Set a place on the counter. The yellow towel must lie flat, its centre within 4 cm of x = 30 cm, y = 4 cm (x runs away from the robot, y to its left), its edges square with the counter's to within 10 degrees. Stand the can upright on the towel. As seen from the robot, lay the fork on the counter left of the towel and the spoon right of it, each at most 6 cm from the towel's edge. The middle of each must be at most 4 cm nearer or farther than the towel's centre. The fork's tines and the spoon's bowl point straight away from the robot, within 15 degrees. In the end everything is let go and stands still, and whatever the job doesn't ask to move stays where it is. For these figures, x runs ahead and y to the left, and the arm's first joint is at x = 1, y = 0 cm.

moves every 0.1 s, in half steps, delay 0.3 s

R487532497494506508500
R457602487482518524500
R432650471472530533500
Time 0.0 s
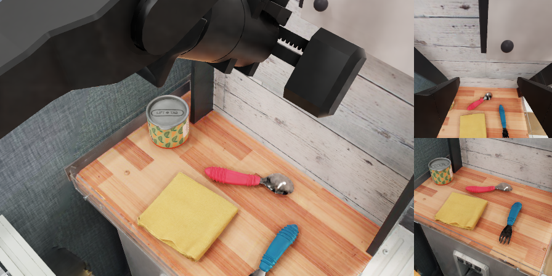C552 R519578340551564557574501433086

R439628467473526524500
R472556481486514510500
R495510495
hold
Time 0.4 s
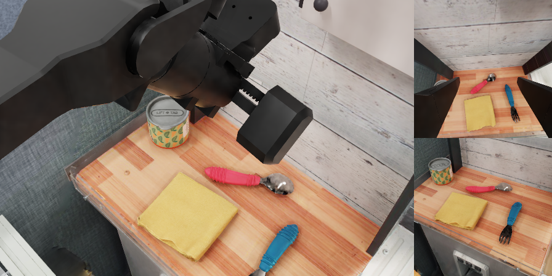C552 R510597336547578541564502423086

hold
hold
R501508502501502502500
R495526504500508508500
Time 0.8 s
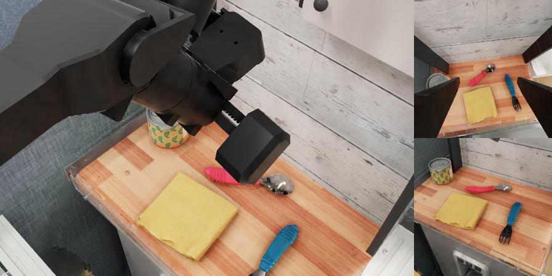C552 R508601335546581536561500421086

R489550505496514516500
R481572505494522522500
R475586501492528525500
R468594496490532525500
R464598491488534526500
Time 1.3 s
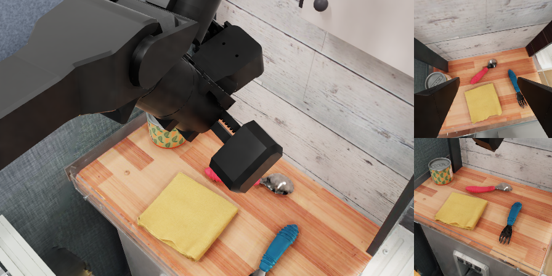C552 R506608336542585532556503417086

R463592485487536522500
R466582480488534518500
R469570477487530514500
R476552482491522511500
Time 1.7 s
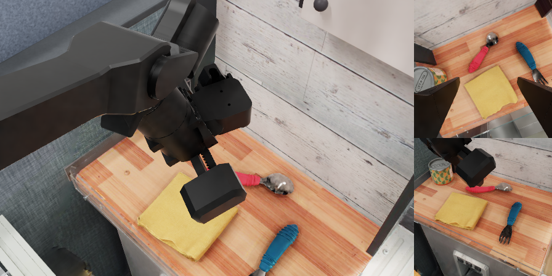C552 R500626334532593517535505406086

R486530487493514506500
R495512495499506502500
hold
hold
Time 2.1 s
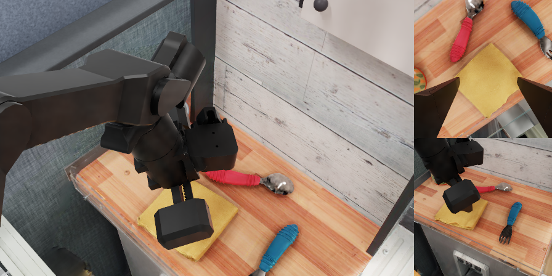C552 R494639331526597504516499401086

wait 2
R495508497498500501490
R490518494498502501490
R491526496500502500492
R496528499
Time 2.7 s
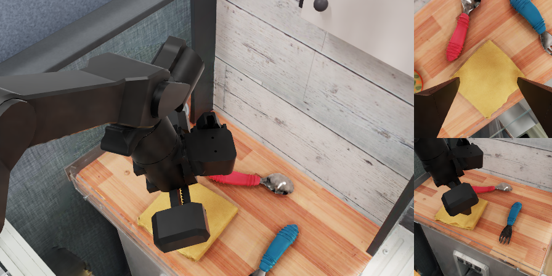C552 R494640330525597503515499401082

R501520502
R501512502
R511504495500508500500
R520502490498516501500
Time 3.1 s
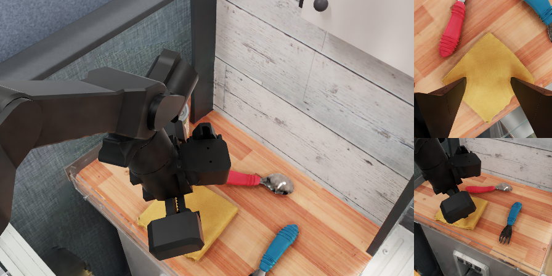C552 R493644330525597503514499401068

R524502489498518501500
R520502490500518500500
R514502492500512500500
R507502496498506501500
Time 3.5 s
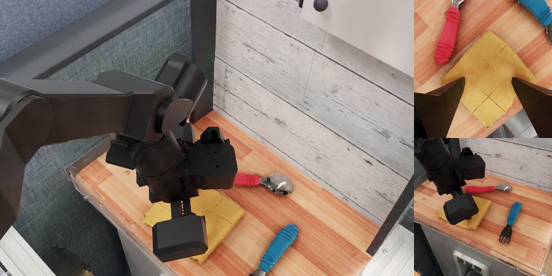C552 R495645329525597501508499400070

R498484499498508501500
R491468498498514501500
R492468500501528502493
R491476498501536504493
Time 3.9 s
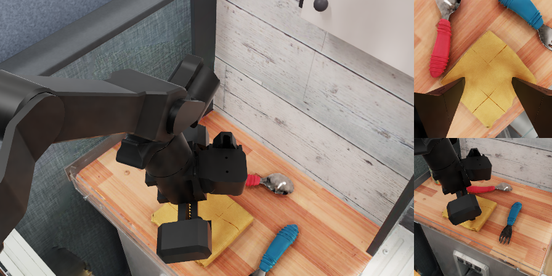C552 R498645328525597499500499400070

R494482500502540506492
R494484500502540506500
R496486501501540504491
R496488501503540503500
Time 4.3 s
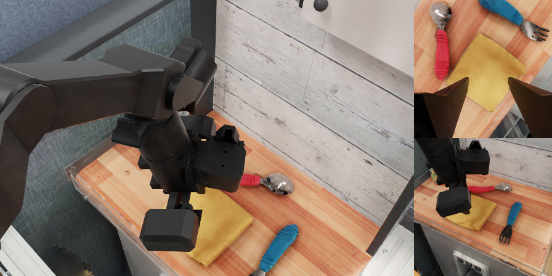C552 R496640327523597493480498402060

R494488500504540505492
R496488499502540506500
R496488501501542504492
R496486501503540503500
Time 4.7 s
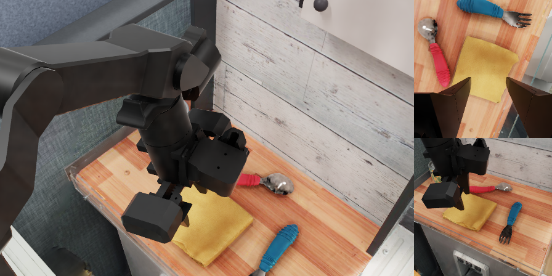C552 R495637327517598489454498411051

R496488499505540503493
R494488500503540503500
R496494501501524502500
R499498502502508501500
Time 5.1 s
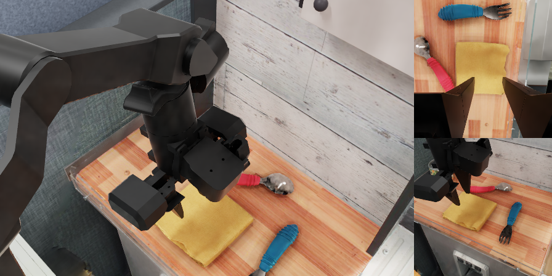C552 R494634327511598486431498428041

hold
hold
hold
hold
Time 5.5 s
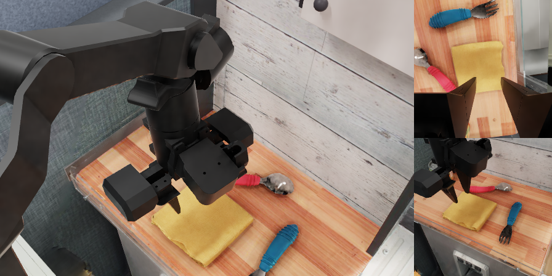C552 R493633327508599486421497438036

R504500499500506500500
R514502496502520499500
R528504495506540498500
R541508489508558500500
R552512486510570499500
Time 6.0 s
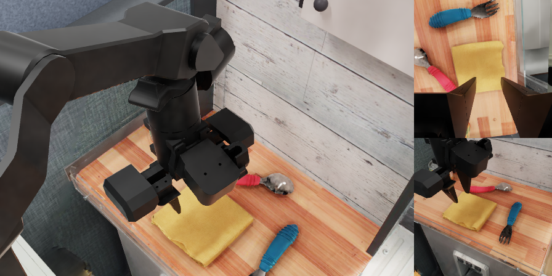C552 R494633327507599486420498440036

R559514480513580501500
R562514475512586499500
R562512470512588499500
R559512467511584501500
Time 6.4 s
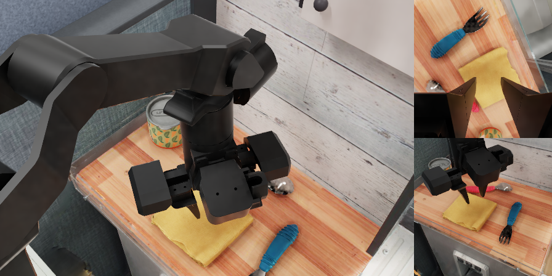C552 R502635325503599489402500478036

R555510466511578501500
R545510469509566502500
R535506478506550500500
R521504486504530501500
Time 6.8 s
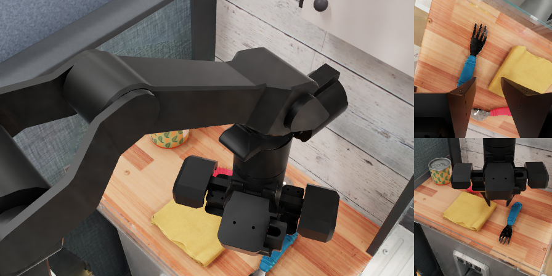C552 R514638318499600497407500537036

R509502495502512499500
hold
hold
hold
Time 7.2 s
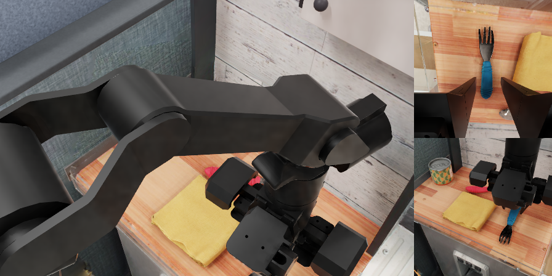C552 R520639314498600501422498563036

hold
R499508496
R498516494500498500500
R499522496
R500524500
R500524500
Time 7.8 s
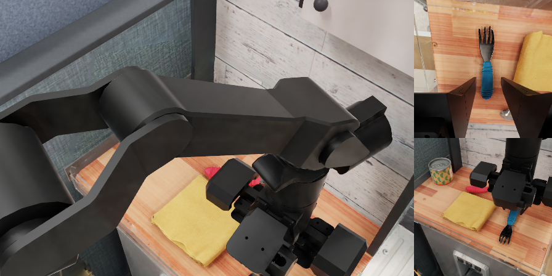C552 R520640314498600501423498563036

R500524500
R500516500
R502510499
R502504499500500500469
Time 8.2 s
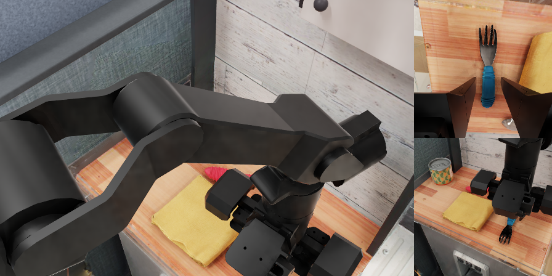C552 R520645314498600501422498563036

R500502500500500500469
R500500500500500500482
R500500500500500500491
R500500500500500500491
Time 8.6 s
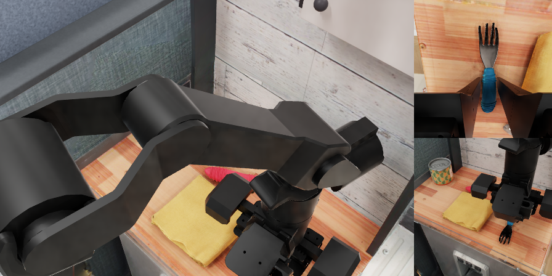C552 R520647314498600501422498563020

R500500500500500500491
R498484501500492500490
R496470501500484500490
R495472505502472499490
R494482508500464500490
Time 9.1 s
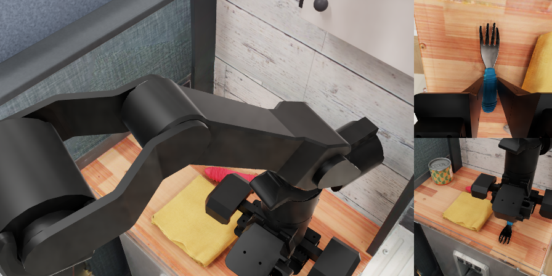C552 R520647314498600501422498562016

R492486508499460498490
R491488506500460500490
R491490506500460500490
R493490506502460499490
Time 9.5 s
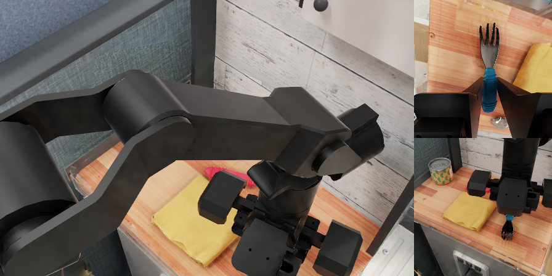C552 R519642315498600501411497546016

R491490506502460499490
R491492506500460500490
R491492506500460500490
R493490506499460498490
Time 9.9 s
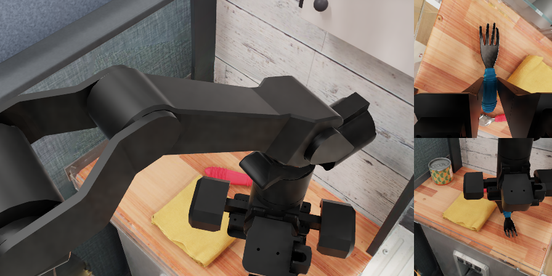C552 R517640315498600501402497519016

R492490508500460500490
R492492508500458500490
R495494505502476499490
R499498502502492499490
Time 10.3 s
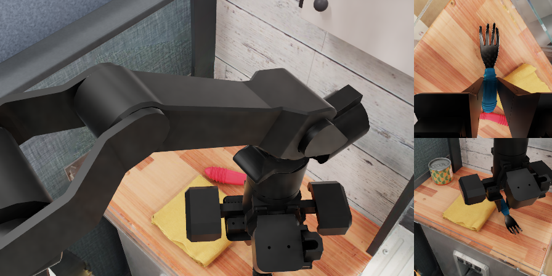C552 R515639316497600500400497492016

hold
hold
hold
R491498506500484500490
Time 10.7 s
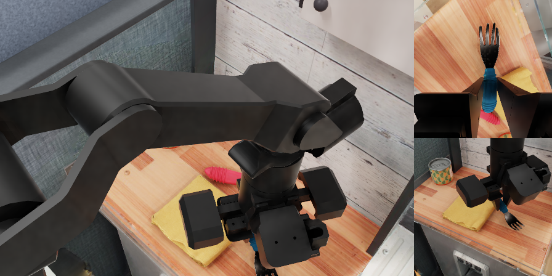C552 R515638317497600500403497477016

R483500513500468500490
R478500517500458500490
R475502515500458500490
R477500515500460500490
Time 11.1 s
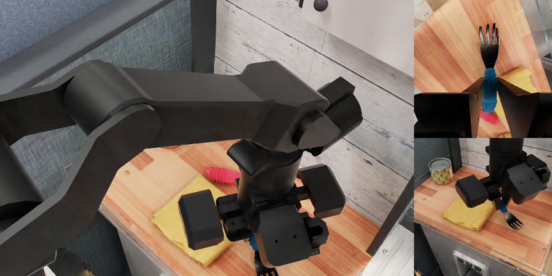C552 R514638318497600500404498471016

R477502515500460500490
R478500517500460500490
R477502515500460500490
R478500517499460498490
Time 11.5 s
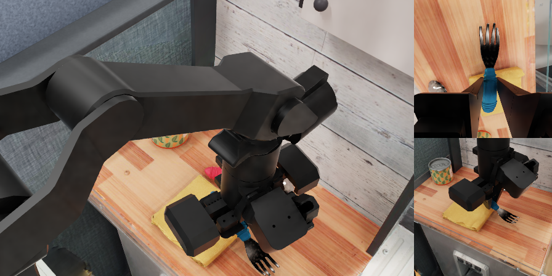C552 R509638321497600500416498445016

R477502515500460500490
R478500517500460500490
R477502515500460500490
R477500515500460500490
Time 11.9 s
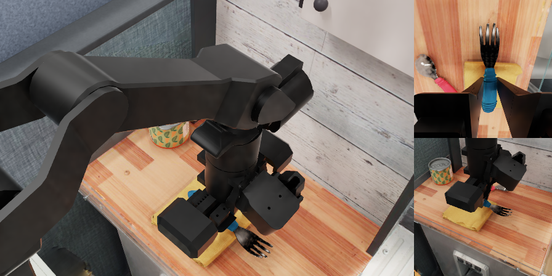C552 R505638324497600499435498424016

R477502515500460500490
R478500517500460500490
R478502517500460500490
R479500516500460500490
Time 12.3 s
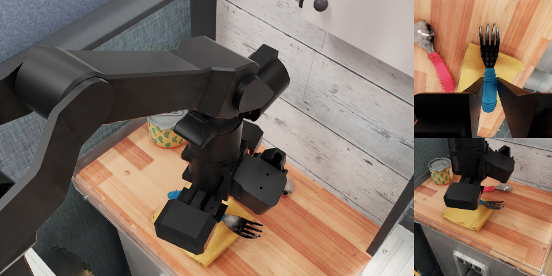C552 R500638327498600499458498409016

R477500515500460500490
R477502515500460500490
R477502515500460500490
R478502517500460500490
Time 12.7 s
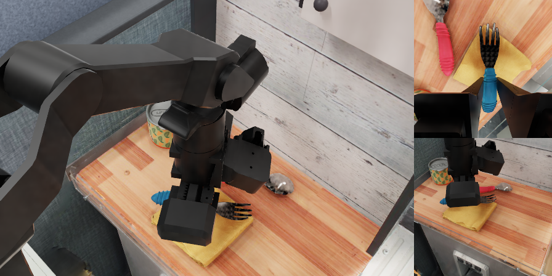C552 R496639330498600499485498401016

R477502515500460500490
R477502515500460500490
R478500517500460500490
R479500516500460500490
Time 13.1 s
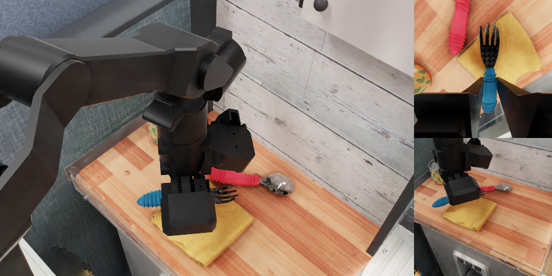C552 R491639333498600498513499401016

R479500516499460498490
R478502517500460500490
R478502517500460500490
R478504517500460500490
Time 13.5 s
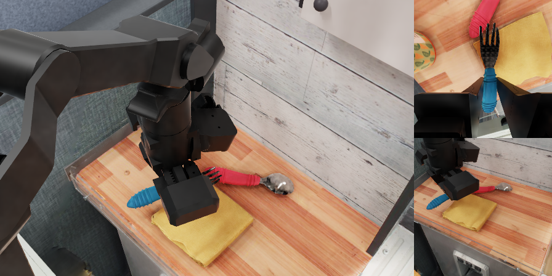C552 R487639337499600498540499408016

R477506515500460500490
R484514511500472500490
R492520508500484500490
R497526503
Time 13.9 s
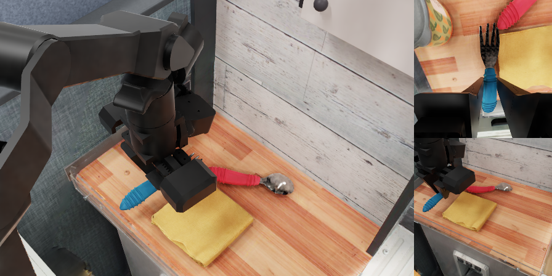C552 R482640340499600498564499423016

R498528501
R499518498
R500510500
R500506500
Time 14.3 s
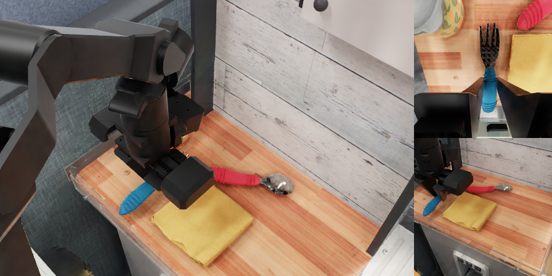C552 R481644341499600498572499430016

R500506500500500500517
R500502500500500500517
R500500500500500500514
hold
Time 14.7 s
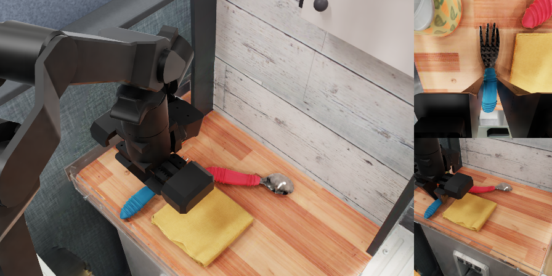C552 R481646341499600498572499430016

hold
hold
hold
hold
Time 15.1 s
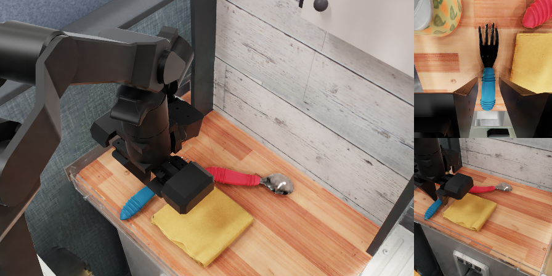C552 R481646341499600498572499430030

R504484499503506497500
R506466500507512496500
R515466502511524493505
R519476503514532490505
R523484502515536488507
R523486502515536488500
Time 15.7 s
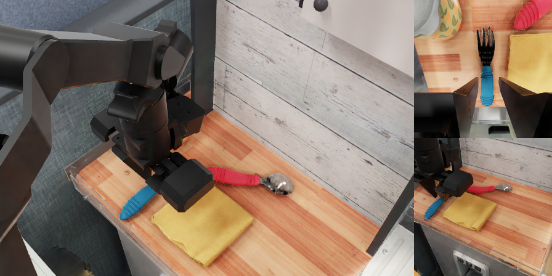C552 R481642341501600501568500427031

R523484502513536486506
R521484502512536484500
R513492501508522490500
R504498501503508497500
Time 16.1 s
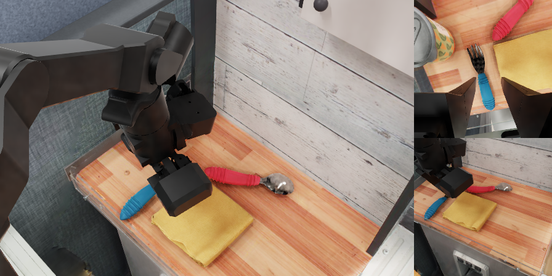C552 R486639341511599510549503413037

hold
hold
hold
hold
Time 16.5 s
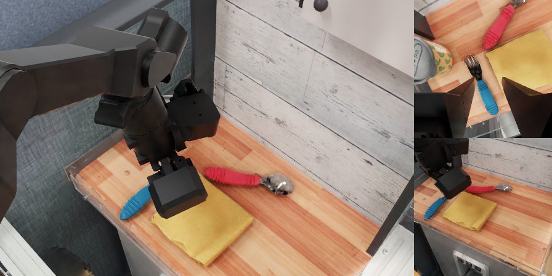C552 R488637341518598512537504407039

R531500506502514493500
R598502519511544478500
R653506520516570467500
R636504511514562469500
R566500500506530486500
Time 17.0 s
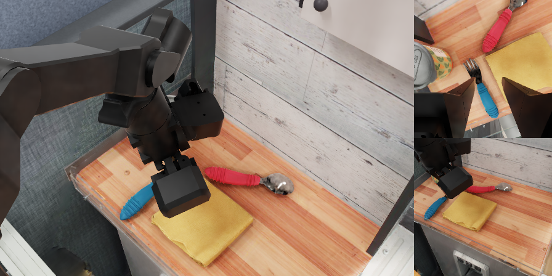C552 R492638342522597512531504405039

R515502500501506498500
hold
hold
hold
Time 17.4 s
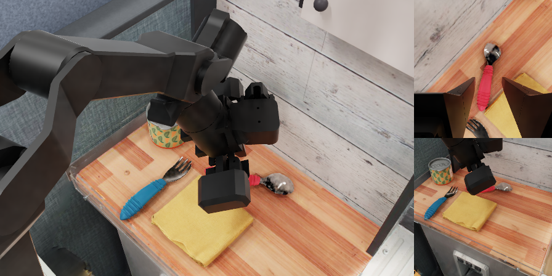C552 R512638344540591508500509400039

hold
R507508502
R512516505500498500500
R509524504
R502526501
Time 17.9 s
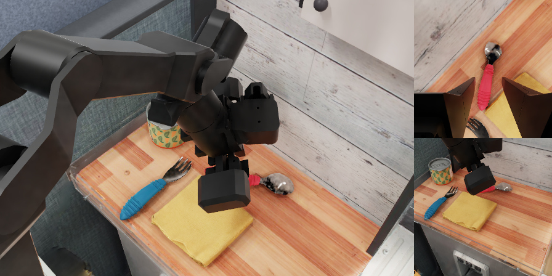C552 R512639344540591508500509400039

R498530501
R500528500
R500516500
R500506500
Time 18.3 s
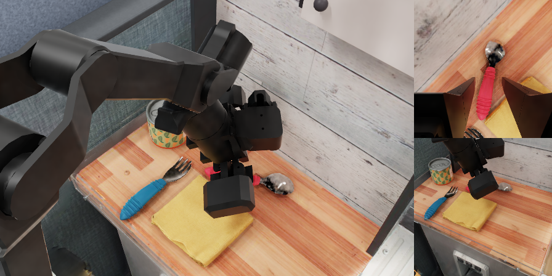C552 R514643345540591508501509400039

R501504502
R500504500500500500492
R500502500500500500492
R500502500500498500485
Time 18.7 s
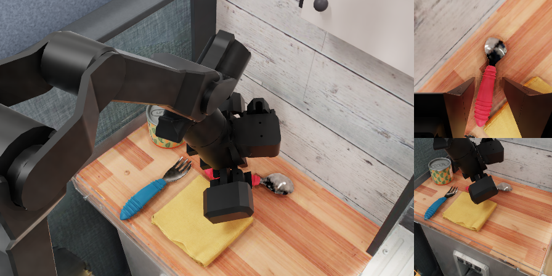C552 R514646345540591508501509400039

hold
R499502498500500500478
R499502498500500500486
R499502498500500500488
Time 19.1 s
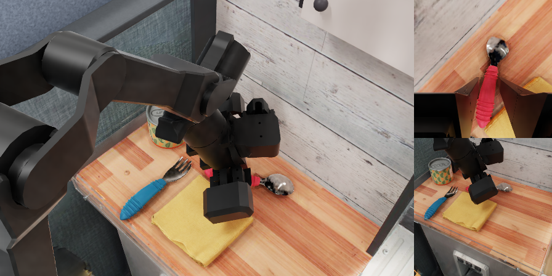C552 R514647345540591509501509400024

R499502498500500500490
R499502498500500500490
R499502498498500501490
R499484498
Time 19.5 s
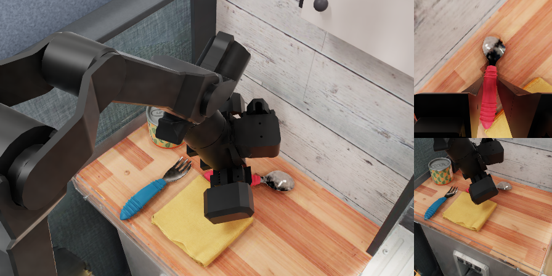C552 R514647345540591509501510400016

R499468496
R501454473
R501446452
R501468465
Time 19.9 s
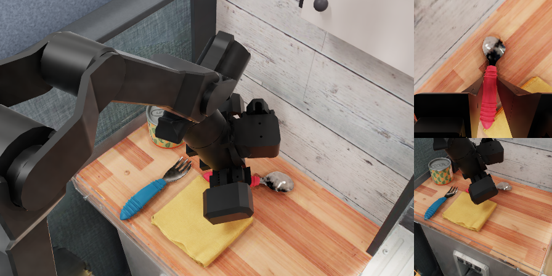C552 R513646344540591508501508400016

R501486489
R502496501
R502496501
R501496502
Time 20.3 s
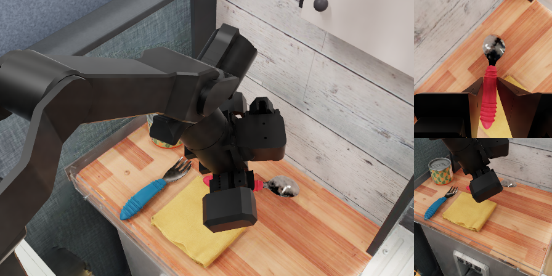C552 R513638338540591508501508400016

R501496502
R502498501
R502498501
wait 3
R499500490500488500490
R499502480500478500490
R499504473500472500490
R499504473500474500490
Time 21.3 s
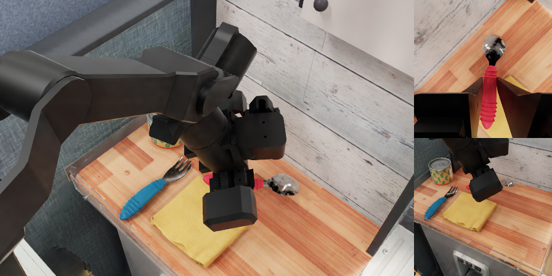C552 R514638338540591509502509400016

R496504472500474500490
R496504472500472500490
R497504474500472500490
R499504473500472500490
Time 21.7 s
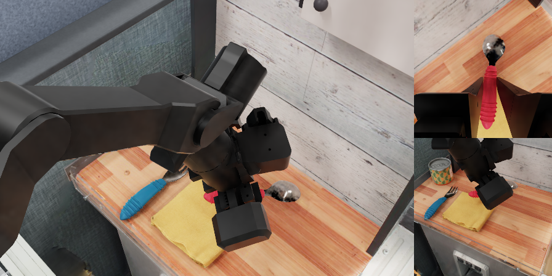C552 R513638333538591516519510402016

R498504471500474500490
R496504472500472500490
R496504472501472502490
R497504474501472502490
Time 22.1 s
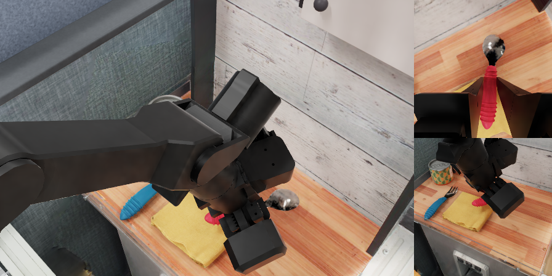C552 R513639327534591524537510408016

R496504472500472500490
R496504472500474500490
R496504472500472500490
R497504474500472500490
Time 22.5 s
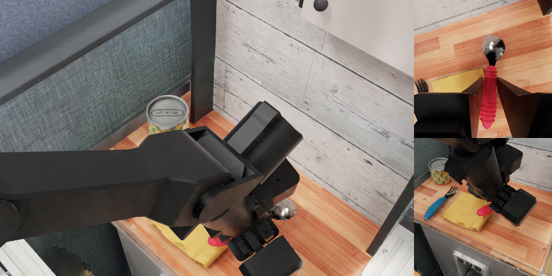C552 R513639322528591530554511417016

R495506472500472500490
R496504472500474500490
R498510478501478502490
R497518482500480500490
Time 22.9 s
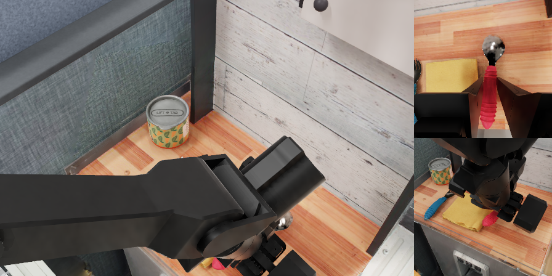C552 R513639316522591536569511428016

R498524492500490500490
R497530497
R500518500
R500510500
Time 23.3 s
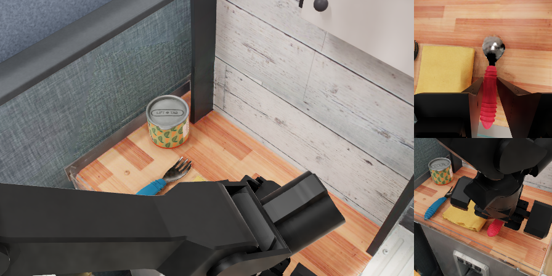C552 R513642312517590539579511439016

R500506500
R498506499498500501516
R498504499498500501516
R500502500500500500513
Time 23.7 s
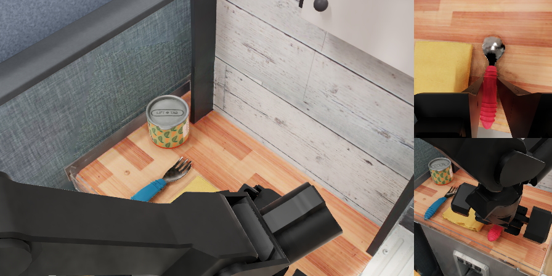C552 R513645312517590539579512439016

hold
hold
hold
hold
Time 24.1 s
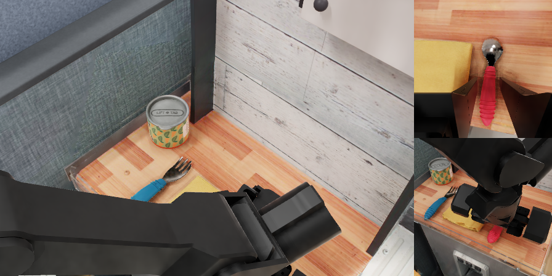C552 R512645312517591539579511439031

hold
R497482497502498499507
R492466492501496498507
R492464500505490495521
R491474511506488492517
R490480517508486492525
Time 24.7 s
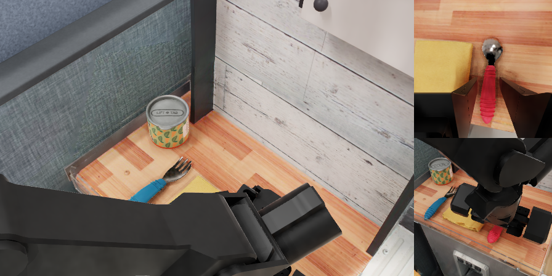C552 R512643311517590539579512440034

R491484519508486492514
R491486519511486493525
R491486519511486493514
R494490510505492496509
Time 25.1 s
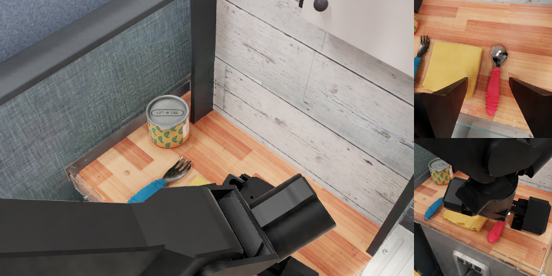C552 R510638313517588544584510447066

R497496503
hold
hold
hold
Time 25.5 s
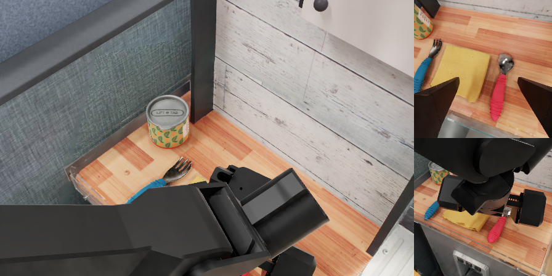C552 R508636316517585550588509454086

R501498512501498498500
R498498540506490492500
R493492574511478489500
R479492605517470487500
R463484628523466485500
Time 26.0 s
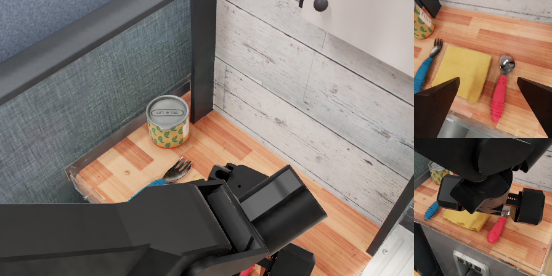C552 R508636318517584551589508456086

R438482635527462486500
R421478629528462490500
R414480611525464493500
R421482584520472497500
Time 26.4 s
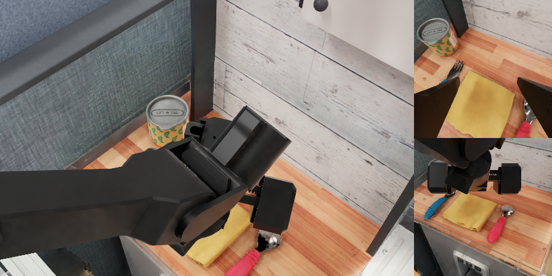C552 R503634339513576564597504476086

R447488550514482498500
R479494520506494500500
R497500503
hold
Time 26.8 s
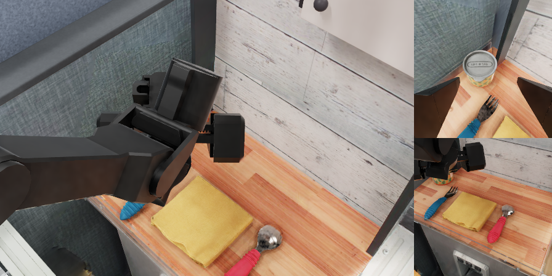C552 R487631359500564577600501499086

hold
hold
R498510507500498500500
R494516514502496501500
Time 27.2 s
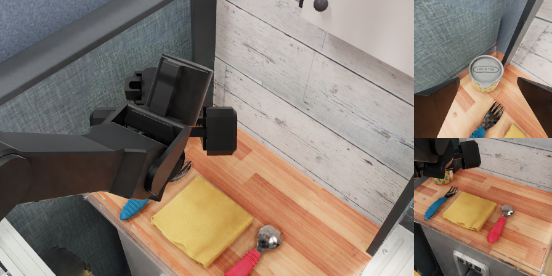C552 R486630360499563578600501500086

R496520516
R498524515
R500524515500498500500
R500522516
R501520518501498498500
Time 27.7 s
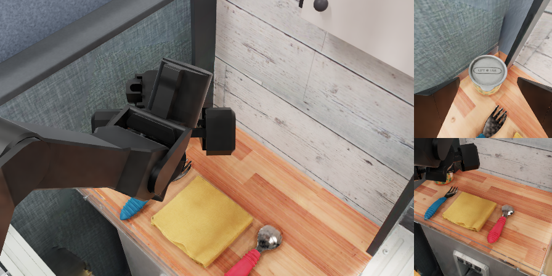C552 R485634363497562578600502502086

R499520519
R499518519500498500500
R501520518
R499514513
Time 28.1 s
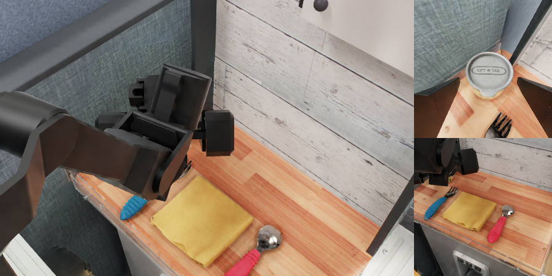C552 R485638366497562578600502503086

R500508508
R501504504500500500468
R501502502500500500468
R501500502500500500481
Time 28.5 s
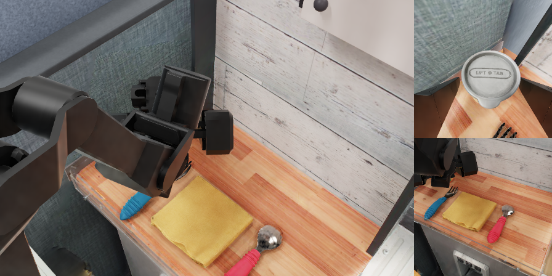C552 R485642368496562578600502504086

R501498502500500500494
R502500499500500500494
R500498500500500500494
R503488487500500500504
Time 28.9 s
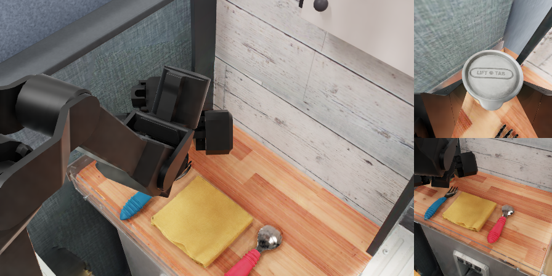C552 R485642369496562578600502504060

R503478474
R508458462
R511446456
R507462473
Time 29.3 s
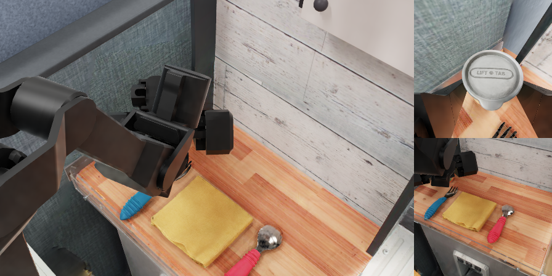C552 R485641367496562578600502504060

R501488489
hold
hold
hold
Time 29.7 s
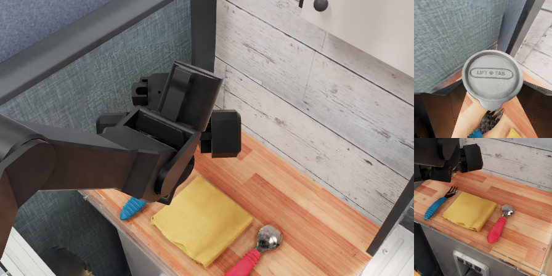C552 R486633361495562578600502504060

hold
R504498493500502500500
R513492474500510500500
R527488447499522498500
R535488422499532498500
R537494407500538500500
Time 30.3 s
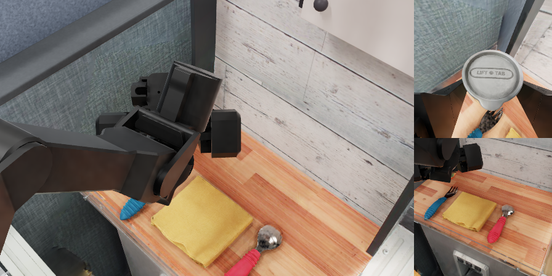C552 R487632360497562578600502503060

R533502402500540500500
R527508408500538500500
R519512418502534499500
R514512436502528499500
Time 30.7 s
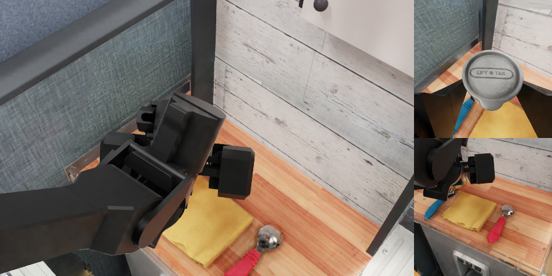C552 R493630344514562577598501481060

R508510461500518500500
R504504484500508500500
hold
hold
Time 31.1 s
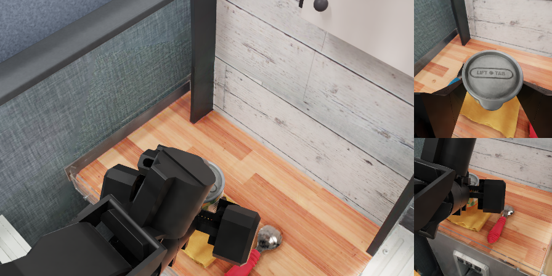C552 R497632329531562572592501460060

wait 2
R502508501
R506516500
R506524498
R502526499
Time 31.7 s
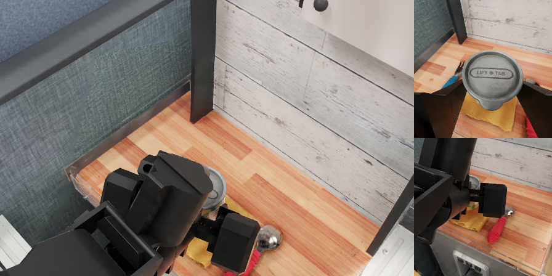C552 R497633328532562572591501458060

R500520500
R500512500
R500504500500498500526
R500502500500498500526
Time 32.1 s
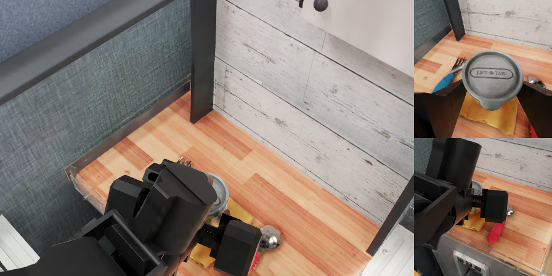C552 R498637328533561572591501458060

R500500500500500500517
hold
hold
hold
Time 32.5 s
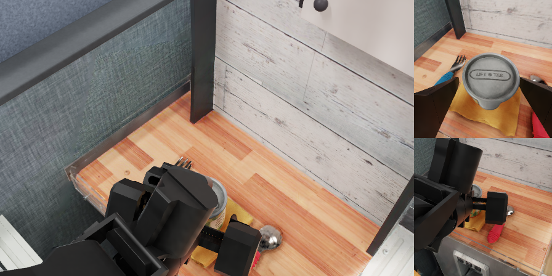C552 R498638328532561572591501459088

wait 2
R494488487
R489478474
R484458463
R481442460
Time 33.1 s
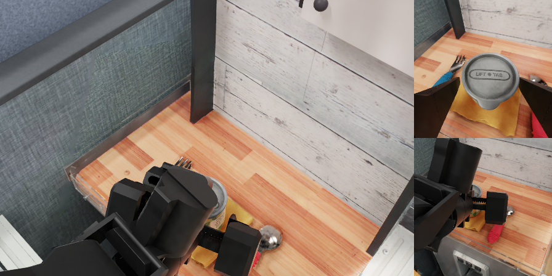C552 R498638328533561572591501458085

R487422475
R495412491
R500440500
R500480500
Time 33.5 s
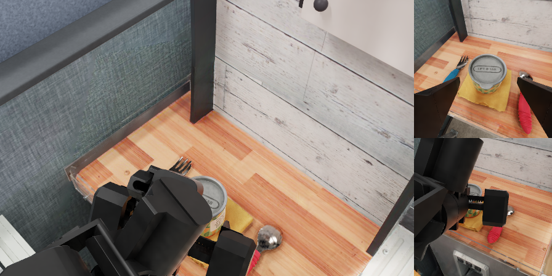C552 R495629321532562572591501458085

hold
hold
hold
hold
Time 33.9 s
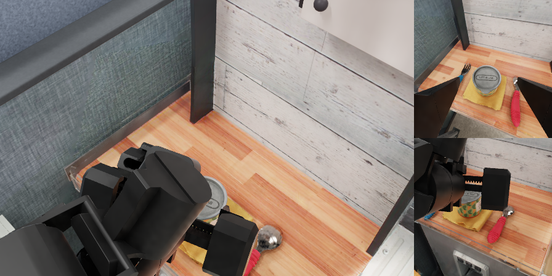C552 R495619321532561572591501458085

hold
hold
hold
hold
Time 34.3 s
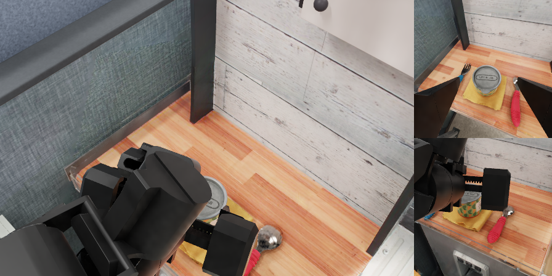C552 R495619321532561572591501458085

hold
hold
hold
hold
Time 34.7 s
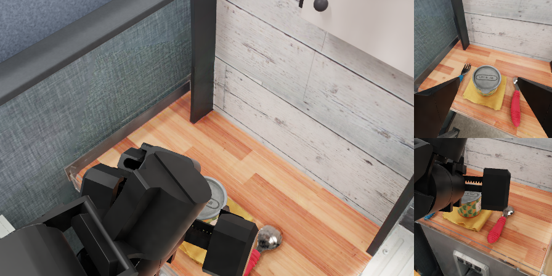C552 R495619321532561572591501458085

hold
hold
hold
hold
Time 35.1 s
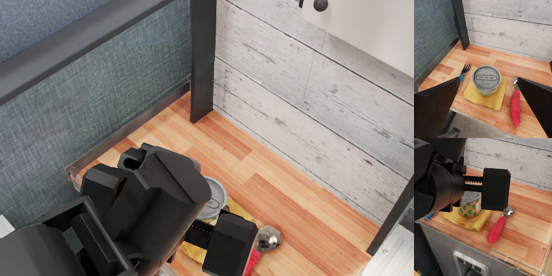C552 R495619321532561572591501458085

done
